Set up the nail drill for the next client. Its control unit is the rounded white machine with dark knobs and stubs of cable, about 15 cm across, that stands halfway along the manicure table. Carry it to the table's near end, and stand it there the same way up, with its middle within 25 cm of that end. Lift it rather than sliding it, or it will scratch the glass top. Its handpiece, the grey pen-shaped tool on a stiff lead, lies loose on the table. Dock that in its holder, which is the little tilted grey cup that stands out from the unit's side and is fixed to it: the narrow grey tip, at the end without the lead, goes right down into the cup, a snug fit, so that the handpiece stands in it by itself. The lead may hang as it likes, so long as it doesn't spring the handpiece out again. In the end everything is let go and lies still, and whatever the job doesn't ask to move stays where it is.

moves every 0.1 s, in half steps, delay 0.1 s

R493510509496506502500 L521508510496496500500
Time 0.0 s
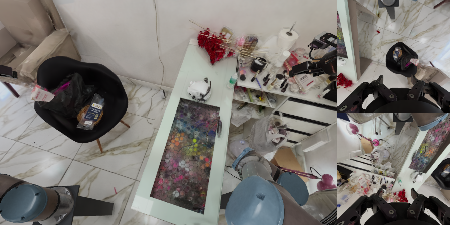C559 R629612363498589546400500496088 L363608351501586551400503497088

R486520519494512503500 L542518520494494499500
R469544539488524505489 L588536544488488497492
R455562556483534508489 L626550563482482496492
R442578569479544510481 L660562580477478494487
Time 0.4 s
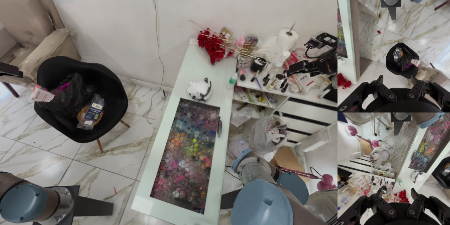C559 R627615366499590543400498502088 L370611354500588548400504494088

R433588578475548512481 L680570588473474494487
R429594583473552512480 L693574593471472494486
R425598585473554512484 L699578595471470494489
R425596587473554512481 L703578596471470494487
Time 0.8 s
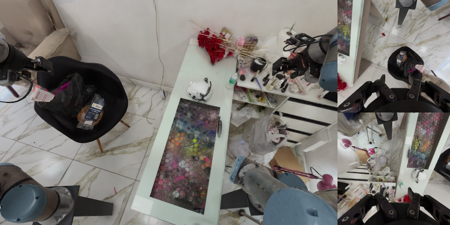C559 R620626376502594533403494523069 L391619365498593538402505483075

R426596589473554512484 L703580596471470494489
R431588580476556518488 L705580596471472494487
R436580574478560524491 L705582598471472494489
R442572567482562528500 L705582598471470494487
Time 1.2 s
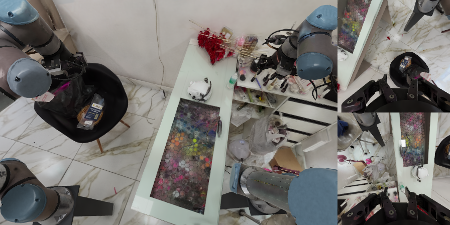C559 R611637386502598522411492545053 L416628377496596526405504470063

R447566563485564531500 L705582598469470493489
R449562559485566535500 L705582598466464483493
R449560559485566537500 L707582598464458475495
R451560557485566537500 L707582598461452465500
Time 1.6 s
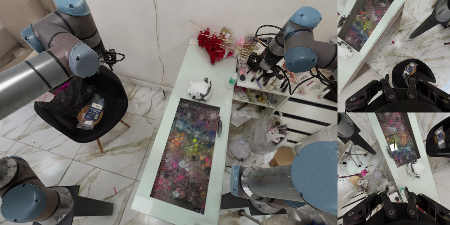C559 R605645393494599516428485568053 L440638389498599513410504457052

R451558557487566537500 L707582598458448462500
R451558557487566537500 L705582598458446458500
R451558559487568537500 L706580600456444458500
R453558558487568537500 L706580600456444456500
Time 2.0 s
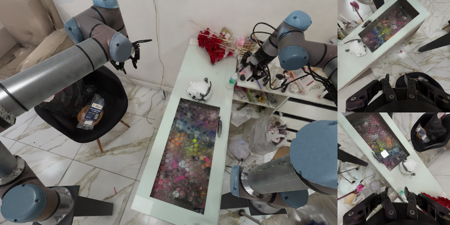C559 R599653400482597514452480586053 L465648400513599497422509438052

R453558558485568537500 L706580600456444456500
R453562554485568537500 L706580602458444456500
R452564550485566539500 L706578602458444456500
R448576549489554531500 L706580600458444456500
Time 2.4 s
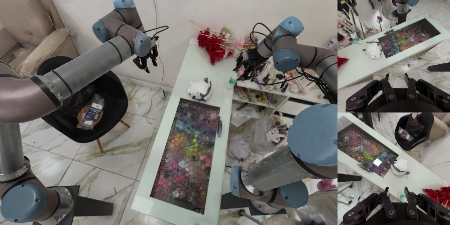C559 R593660407471595515482479596053 L491657412533593485441509420052

R444586549490544525500 L704582600456444456500
R440600543493528517500 L692600583463454463500
R433610540497516510500 L683618568471464470500
R437606532499508506500 L653628545480476480500
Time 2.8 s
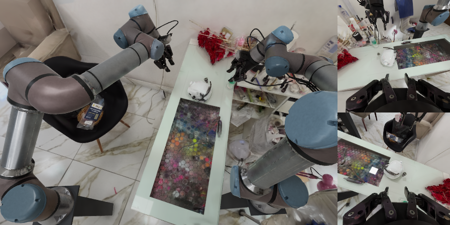C559 R587670412465592517500482598053 L514668424552583480461503408052

R442600527 L631630525489486487500
R454580520 L597610511493494493500
R465562515 L571588504
R477540508 L546558500
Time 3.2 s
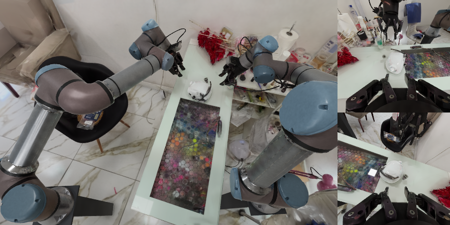C559 R580681415464592517502482598053 L529682427558579479466500406052

R486524505 L526536500
R492514501 L514520499
R496508500 L508510499
R498504500 L504504500
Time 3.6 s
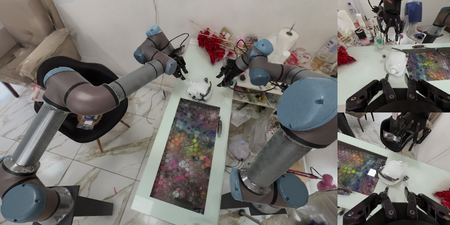C559 R579684416464592517502482598053 L532686427558579479466500406052

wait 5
R500516496 L502518496
R499534494 L505534492
R497570488 L510570481
R496602482 L513604471500502500500
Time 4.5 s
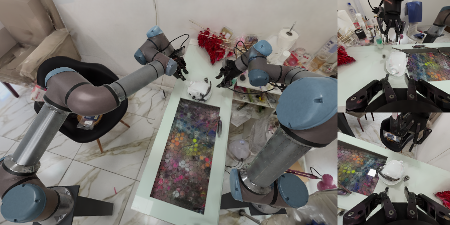C559 R579687416464592517502482598053 L533689426558579479466500406052

R493616485 L517618468
R489622487 L519624470500504502500
R485606491 L520610476
R484590497 L519596484
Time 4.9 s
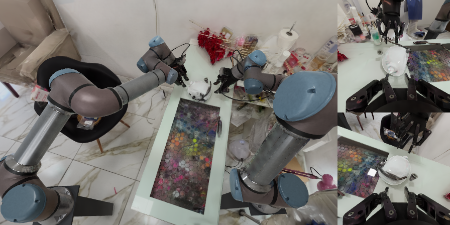C559 R578701414464592517502482598053 L536702423558579479465500406052

R486568499 L515572491
R488550501 L511554493
R492532501 L508536495
R496518500 L504520498
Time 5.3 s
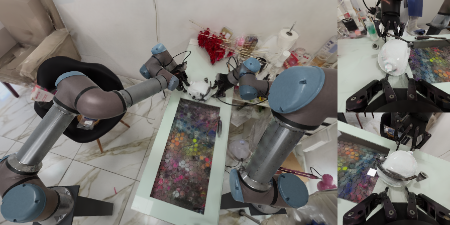C559 R576709414464592517502482598053 L537710421557579478465500406052

R498510500 L502512500
R498504500 L500506500
hold
hold
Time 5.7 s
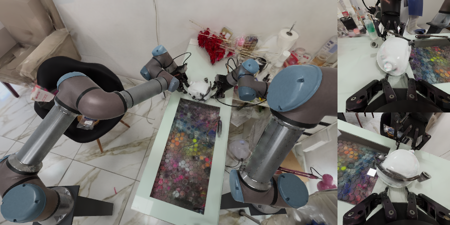C559 R575710414464592517502482598053 L538712421557579478465500406052

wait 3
L502498500
hold
R498500500 L504498500
L506498499
R496500500 L506498499
R496500500 L506500499
R496500502 L506502499
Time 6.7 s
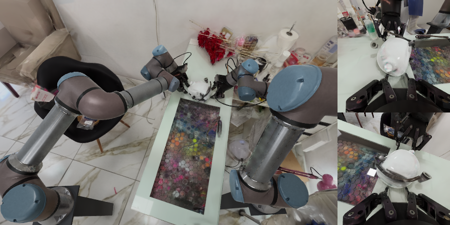C559 R575710414464592517502482598053 L538712421557579478465500406052

R496500502 L506502499
R496500502 L506502497
R496500502 L506502497
R496500502 L506502497
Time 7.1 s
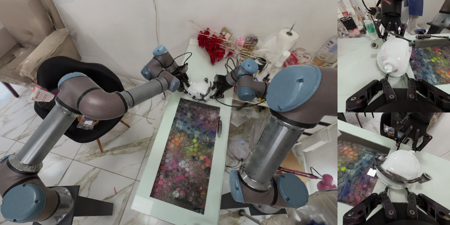C559 R574710414464592517502482598053 L539712421557579478465500406052

L506500499
R498498502 L506500499
R498498502 L506500499
R498498502 L506500499
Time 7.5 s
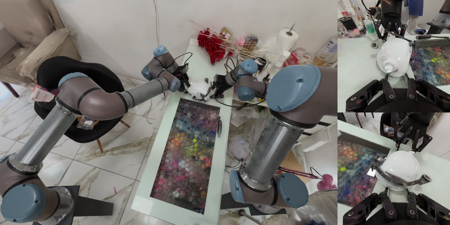C559 R574710414464592517502482598053 L540712421557579478465500406052

L506502497
L504502498
L504502498
L504502498
L504502498
L504500498
L504500496
L504500496
L504500496
R498500500 L506500495
L506500495
R496500500 L506500495
R496500500 L508500495
R496500500 L508500495
R496500500 L510500495
R496498500 L510500495
R496498500 L509500493
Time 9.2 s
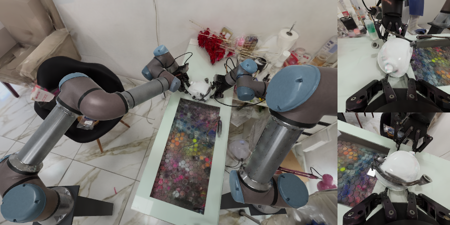C559 R574710414464592517502483598053 L540712421557579479465500406052

R496498502 L509500493
R496498502 L509500493
R496498502 L509500493
R496498502 L509500493
R496498500 L509500491
R496498500 L509500491
R496498500 L509500491
R496498500 L509500491
R496498500 L509500491
R496498500 L509500491
R496498500 L509500491
R496496500 L509498491
R496494500 L509496491
R496490500 L509490491
R494484501 L509486491
R494474501 L511474491
R494462503 L511464493
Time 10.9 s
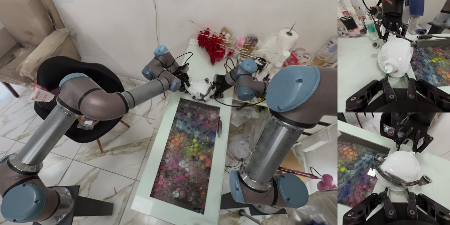C559 R574709414464592517502483599053 L540711421557579478465499406052

R496450502 L511448493
R496440502 L511436493
R496430502 L511426493
R496422502 L511420493
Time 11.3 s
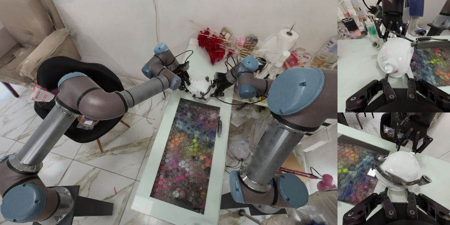C559 R574703414464592517502483599053 L540706421557580478465499406052

R496424502 L511420491
R494428503 L513424491
R494442503 L513436491
R494452503 L513448491
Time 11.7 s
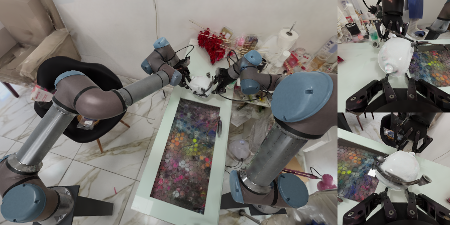C559 R574696414464592517502483599053 L540699422557580479465499406052

R494466503 L513462491
R496478502 L513472491
R496484502 L513480491
R496490502 L513484491
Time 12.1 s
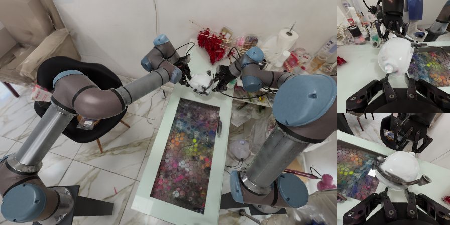C559 R574693414464592517502483599053 L540695422557580479466499406052

R496492502 L513486491
R494492503 L513488491
R494492503 L513488491
R494494501 L513488491
R494494501 L513488489
R494494501 L513490489
R494494501 L513490489
R494494501 L513490489
R493494495 L511490483
R491494489 L508490477
R484496473500496500500 L500490460500500496500
R478496460 L495490444500498496500
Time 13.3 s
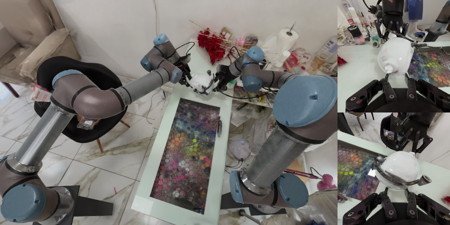C559 R573692413464592516502483599053 L539695420557580479466499406053

R471496440502494500500 L485490423500496498500
R465496425502492502500 L478490406500494498500
R458496409502490502500 L472490390500494498500
R453496400502490502500 L467490378500492498500
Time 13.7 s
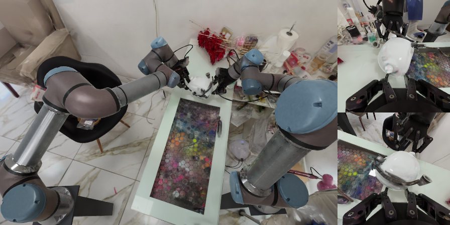C559 R571692406464592516500483599053 L537695413557579480468499405053

R450496392502488502500 L462490371500492498500
R448498388502488502500 L460492367502492498500
R448498386500488502500 L460492365502492498500
R448498384500488502500 L460492363502492498500
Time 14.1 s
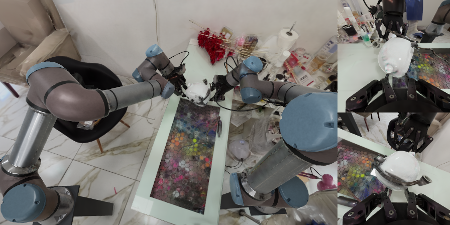C559 R565693393464592514495483598053 L531695398558580483472499404053

R448498384500488502500 L460492365500492496500
R448498384500488502500 L458490365500492496500
R446496384502488502500 L458490365500490496500
R446496384502488502500 L458490365500490498500
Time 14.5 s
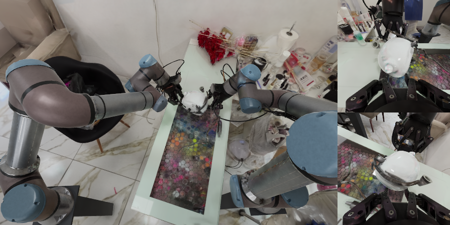C559 R560693380463592512491483598053 L525695383559579485476499403053

R448496388502490502500 L460492369500492498500
R450498394502490502500 L463492375500492498500
R456498406500492502500 L468492390500494498500
R461498419500492502500 L473492404502494498500
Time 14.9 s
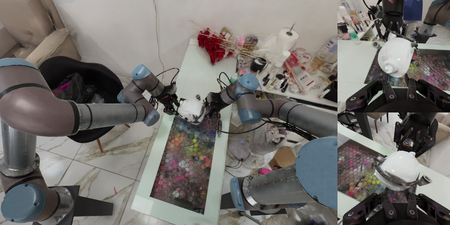C559 R554693366463592511487483598053 L520695368559580488481499402053

R470496438500494502500 L481490425
R476496454 L489490441
R483496469 L496490460
R488498481 L502492474
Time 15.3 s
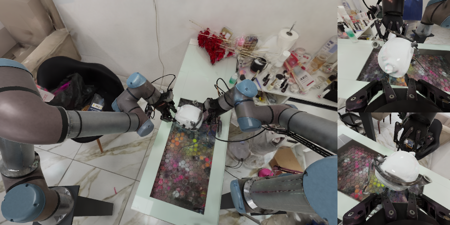C559 R551693359462592510484483597053 L517695361559580490483500401053

R493498489 L504492482
R493498495 L507492487
R496496496 L507492491
R496496498 L507490493
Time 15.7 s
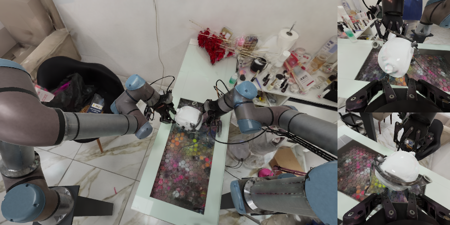C559 R551693358462592510484483597053 L516695359559580490483500401053

R496496500 L507490493
R496496500 L507490493
R493498493 L505492486
R491498487502498502500 L502492480500500496500
R483498471 L497492462
R478496460502494502500 L489492449500498496500
R470496438502492502500 L481492425500496498500
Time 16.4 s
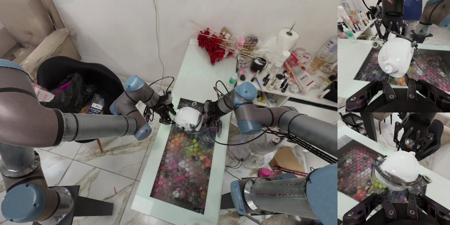C559 R550693356462592510484483597053 L515695357560579490484500401053

R463496423500492502500 L474490408500494498500
R458498407500490502500 L468490390500492498500
R453498396500490502500 L463492379500492498500
R450498388500490502500 L460492371500492496500
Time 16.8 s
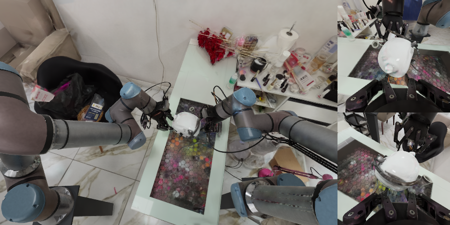C559 R546693347462592508480483597053 L511695346560580492487499401053

R448498384500488502500 L458492367500492496500
R447498382502488502500 L458490367500490496500
R447496382502488502500 L456490365500490496500
R447496382502488502500 L456490365500490496500
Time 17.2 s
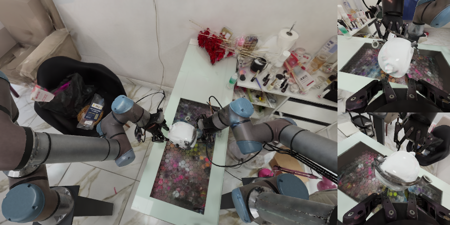C559 R540693333462592506476483596053 L505695331560580494492499400053

R447496382502488502500 L456490365502490496500
R447498382500488502500 L456490367502490498500
R447498382500490502500 L456490367502490498500
R447498382500490502500 L456490367500490498500
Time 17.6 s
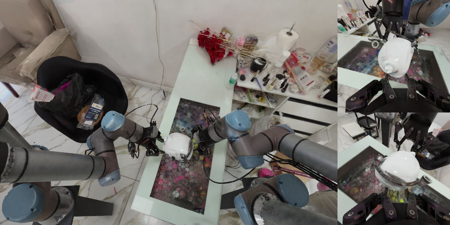C559 R534693318462592505471483594053 L500695315560580497496500400053

R447496382502490502500 L456490367500490496500
R448506386502488502500 L459500373500490496500
R450516390502488502500 L459510377500490496500
R460536415500492502500 L469530404500494496500
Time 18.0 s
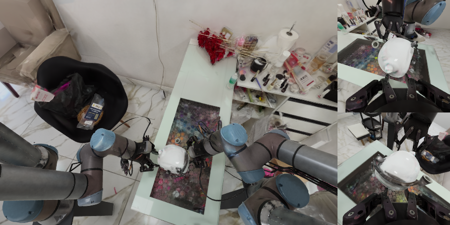C559 R528693305461592503467483593053 L494695299560580500501500400053

R470554438500494502500 L480548430
R481562462 L490556457
R488566479 L498562474
R493560489 L503556486
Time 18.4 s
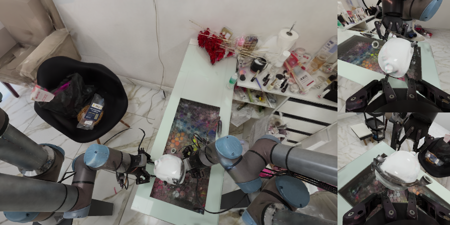C559 R525700297461592502465483592053 L491702292561580501503500400053

R495552494 L505548492
R496542498 L506538495
R496532498 L506528497
R496524500 L506520497
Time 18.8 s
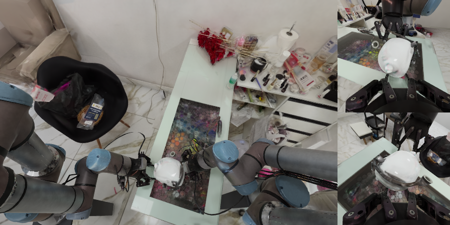C559 R525707297461592502465483592053 L490708291561580501503500400053

R498518500 L506514497
R500514500 L504510498
R500510500 L504506498
R500506500 L502502498
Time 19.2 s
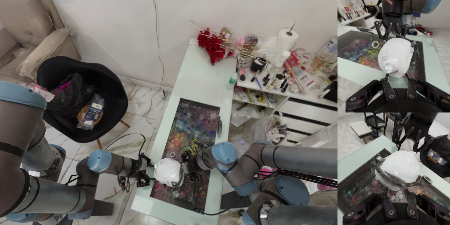C559 R525709297461592502465483592053 L491711291561579501503500400053

hold
hold
hold
L502498498
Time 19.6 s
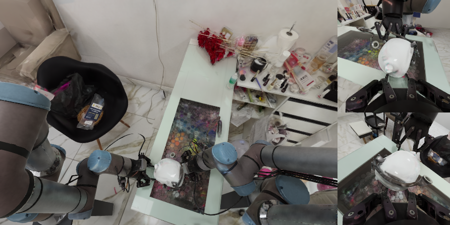C559 R525709297461592502464483592053 L490711291561579501503500400053

L504498498
L504498498
L502498498
R500502502 L502500498
R500504502
R500504502 L502502498
R500504502
hold
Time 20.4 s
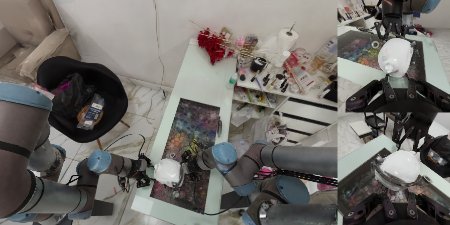C559 R525710297461592502464483592053 L490711291561579501503500400052

hold
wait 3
R512496499 L494496499500500502500
R524492498 L488494499500500504500
R540452496 L472482498499500512500
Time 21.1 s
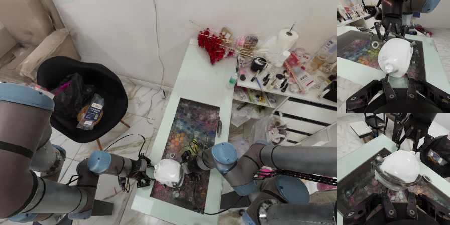C559 R525710297461592502465482592053 L490711290561579501502500400052

R552414495 L460472500500500518500
R566378514498492500500 L458442500500500520500
R575352532498486500500 L460416500500500522500
R591372576496468498490 L471394493500500524500
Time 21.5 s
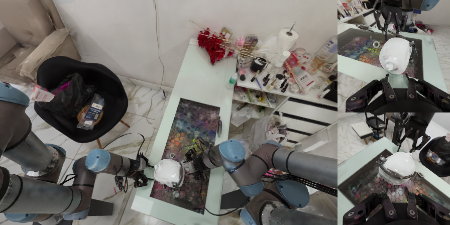C559 R532697299461592501462483591053 L486706290554584501503500400052

R608400611492454497490 L483380485500500526500
R621434638490442497490 L509392465500500524500
R628460657490434497490 L531406447500500520500
R633476667488430497500 L556428431499500516500
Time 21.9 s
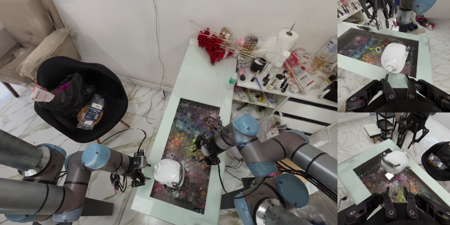C559 R544688312464593491445487583042 L485694288546589501503500400052

R636486673488428495500 L573448419499500514500
R638494677489428493500 L585460412499500512500
R638498679489426493500 L590470408501498512500
R636506679491428491500 L592476408501498512500
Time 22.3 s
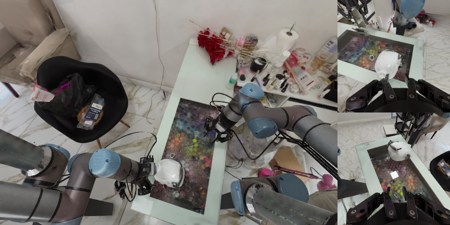C559 R559686333471593477423492563042 L494688278541591501503500400052

R636510679491428491500 L592478406501498510500
R623514662491436491500 L585480414501500510500
R611518645493442493500 L578482423501500508500
R588516613493454495500 L561486440501500506500
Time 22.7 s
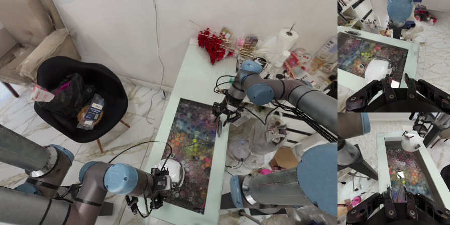C559 R574687354483593467408497539042 L505686268537593502503500400052

R568514584495466494500 L546490454
R545510554498478496500 L530494471
R527506532498486498500 L517496482
R516502517500492498500 L509498491
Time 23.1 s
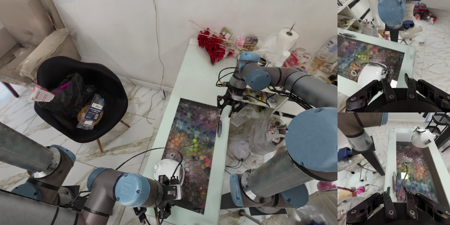C559 R582689363489593464403499526042 L510685263535594502503501400052

R509502507 L504498496
R504500504
hold
hold
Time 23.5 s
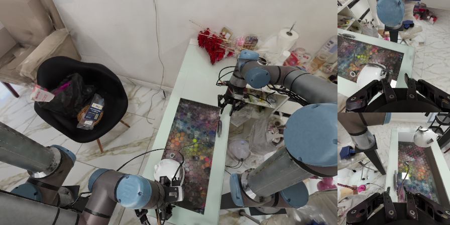C559 R583689364490593464403500524042 L510684262535594502503501400052

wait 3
R497516486
R492532475
R483566449498498500500
R476594428498494500500
R476604428
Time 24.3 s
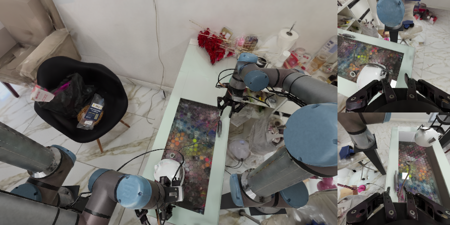C559 R582694361491593464403500524042 L510684262535594502503501400052

R480608433
R485596449
R489584461
R492564473
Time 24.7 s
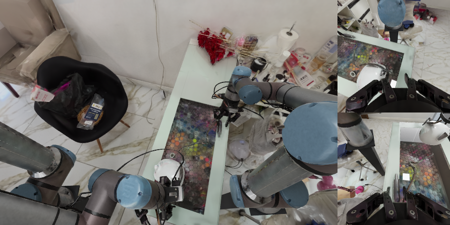C559 R580706354492593463402500522042 L510684262535594502503501400052

R494548480
R495530486
R497518490
R497510494
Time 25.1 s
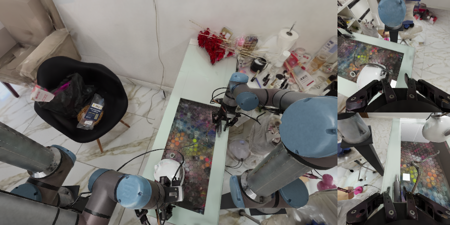C559 R579711352492593463402500522042 L510684262535594502503501400052

R497506494
R498504496
R498502496
R498502496
hold
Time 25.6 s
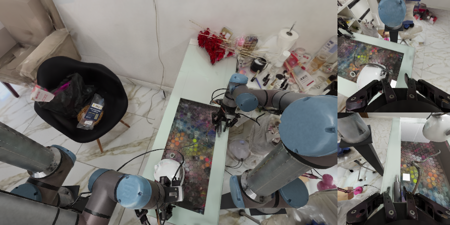C559 R579712352492592463402500522042 L510684262535594502503501400052

hold
hold
hold
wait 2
R500500502500500500460
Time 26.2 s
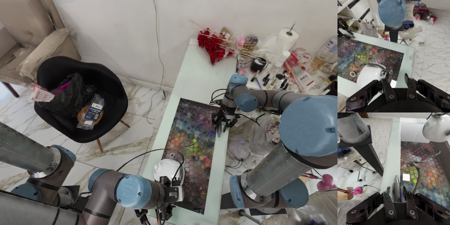C559 R579712351492592463402500522042 L510684262535594502503501400052

R500500502500500500460
R500500502500500500460
hold
R500498502500500500469
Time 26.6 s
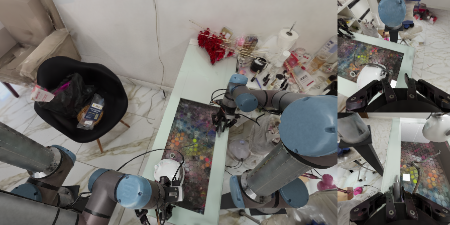C559 R579712351491592463402500522027 L510684262535594502503501400052

R500498502500500500474
R500498500500500500474
R500500500500500500474
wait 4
R500476500
R502452500
R502400500
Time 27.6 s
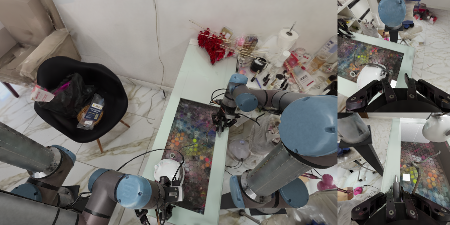C559 R579710351491592462402500522027 L510684262535594502503501400052

R502356502
R496328498502488500490
R492314495502478502490
R479326488502450502490
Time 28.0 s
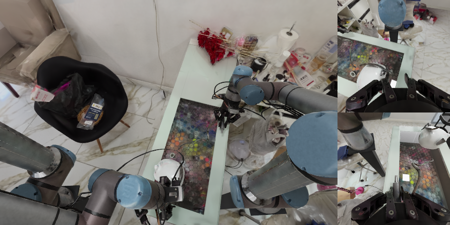C559 R579694352492592463402500520027 L510684262535594502503501400052

R468342481502426502490
R452366474506406503490
R439384469509394507490
R424404463511390511490
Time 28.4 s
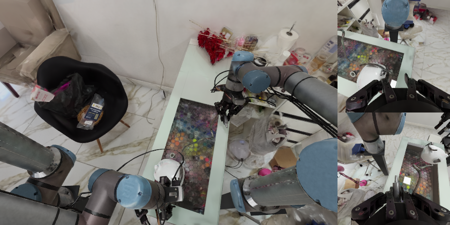C559 R574676350503593463401498489027 L510684262535594502503501400052

R414418457513388515490
R399432453516388523490
R389442448517388531490
R381454444513392539490
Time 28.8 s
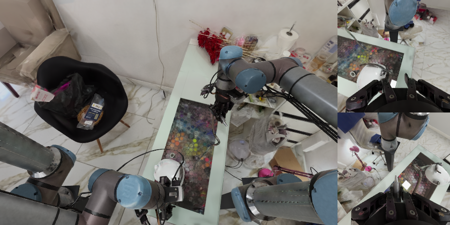C559 R562666344510596474420492440027 L510684262535594502503501400052

R374464443512394545490
R368474437507396552490
R364482434503398558490
R361490432496402563490
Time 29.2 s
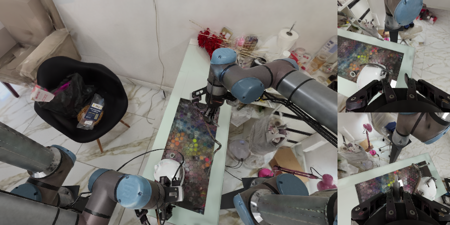C559 R548662338502598479451483415027 L510684262535594502503501400052

R359496430490406567490
R359502430482410570490
R359508430474414573490
R359514430466418573490
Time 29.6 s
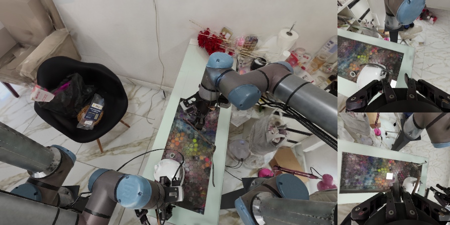C559 R529662328482594469499469405026 L510684262535594502503501400052

R359518430460420574490
R361524430450424571490
R363528432444428569490
R369534431436430566490
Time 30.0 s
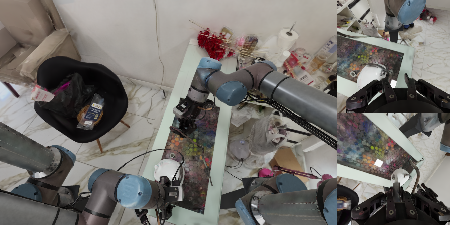C559 R515665321472580448535458416026 L510684262535594502503501400052

R374538433431432564490
R407556442442444553490
R439572451453458540490
R477578466470474527490
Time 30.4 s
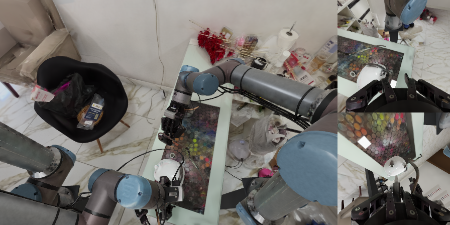C559 R502670313472556422566452442026 L510684262535594502503501400052

R504580476483484516490
R515566485491492509490
R519554488496496504490
R515536493
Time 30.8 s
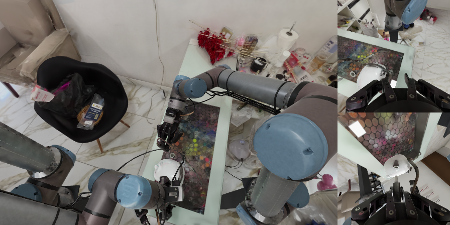C559 R502679311474549417573453450027 L510684262535594502503501400052

R512522495
R508512497
R506506497
R504504500
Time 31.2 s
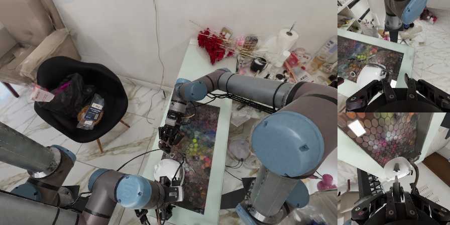C559 R503681310474549417573453450027 L510684262535594502503501400052

hold
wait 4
R502506496
R505512493
R509516491
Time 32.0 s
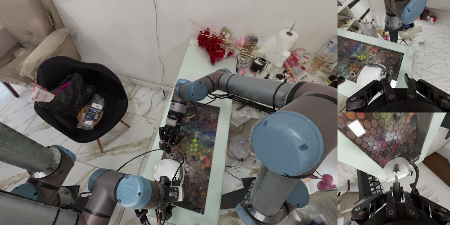C559 R503682310474548416573453450027 L510684262535594502503501400052

R511520493
R512522495
R512522497
R510516497
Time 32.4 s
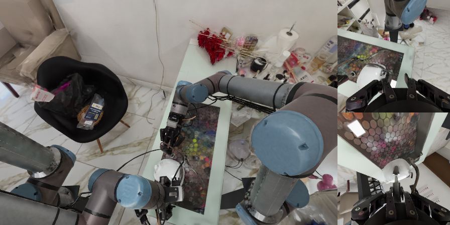C559 R505685309474548416573453450027 L510684262535594502503501400052

R506512497
R504506500
hold
hold
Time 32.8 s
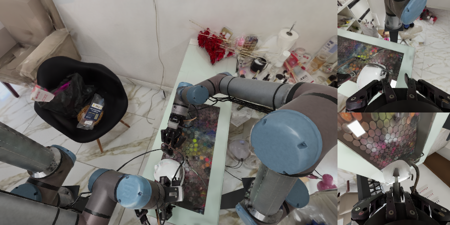C559 R505686309474548416573453450027 L510684262535594502503501400052

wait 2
R502506498
R506510497
R508516497
R512520497
R512520497
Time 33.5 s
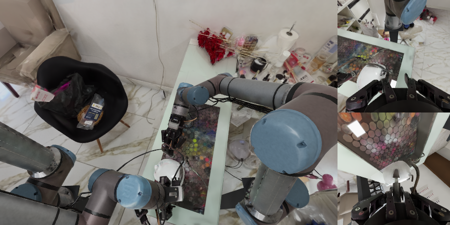C559 R506687309474549416573453450026 L510684262535594502503501400052

R512520497
R508514499
R506510499
R504506500
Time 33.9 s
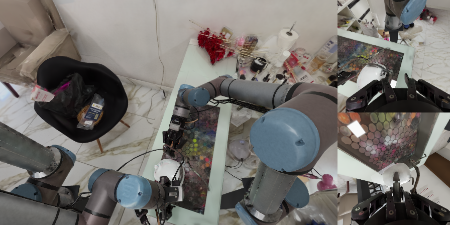C559 R507689308474549416573453450026 L510684262535594502503501400052

R502504500
hold
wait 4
R500500500500500498521
R500500500500500498521
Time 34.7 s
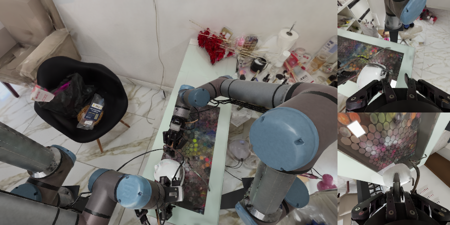C559 R508690309474549416573453450026 L510684262535594502503501400052

R500500500500500498521
R500500500500500500521
R500498500500500500520
R498498500
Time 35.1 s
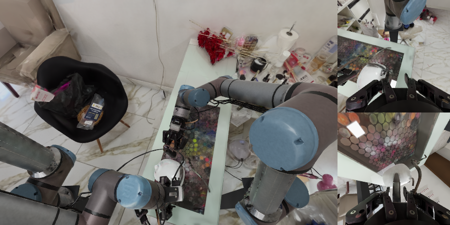C559 R508690308474549416573453450047 L510684262535594502503501400052

hold
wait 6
R505496510
R510492521
R520482542
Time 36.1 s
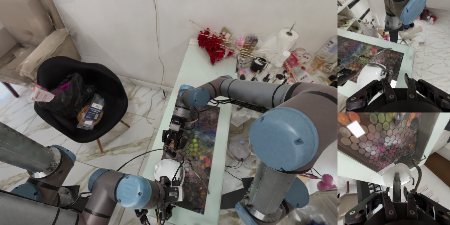C559 R508689309474548416573453450047 L510684262535594502503501400052

R530474564
R540450585
R547430600
R542426593
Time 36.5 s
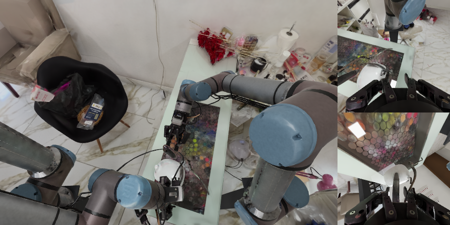C559 R511685317474549417573453450047 L510684262535594502503501400052

R537430581
R527450556
R517468535
R512484519
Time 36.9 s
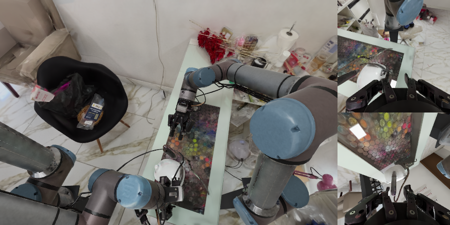C559 R515677326474548416573453450047 L510684262535594502503501400052

R507492509
R504498504
hold
hold
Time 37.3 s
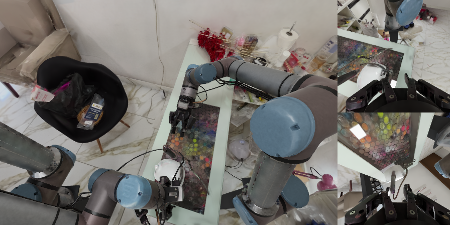C559 R516676327474548416573453450047 L510684262535594502503501400052

R498504498
R498504496
R498502496
R498502496
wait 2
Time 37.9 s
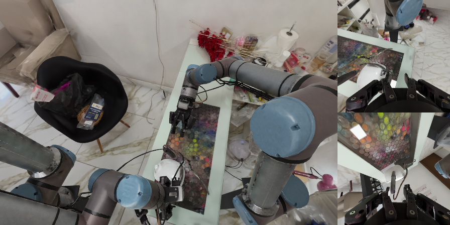C559 R516677327474549416573453450047 L510684262535594502503501400052

hold
hold
hold
hold
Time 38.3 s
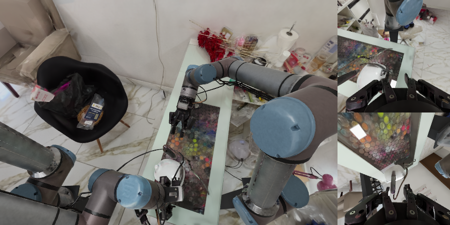C559 R515677327474549416573453450047 L510684262535594502503501400052

hold
hold
hold
hold
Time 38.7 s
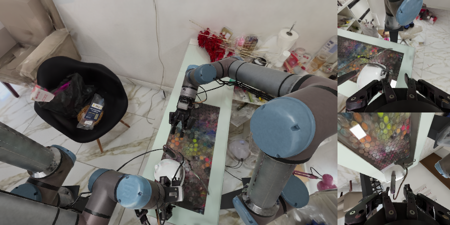C559 R516677327474548416573453450047 L510684262535594502503501400052

hold
hold
hold
hold
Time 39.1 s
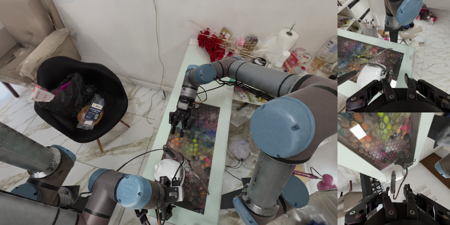C559 R515677327474549416573453450047 L510684262535594502503501400052

done
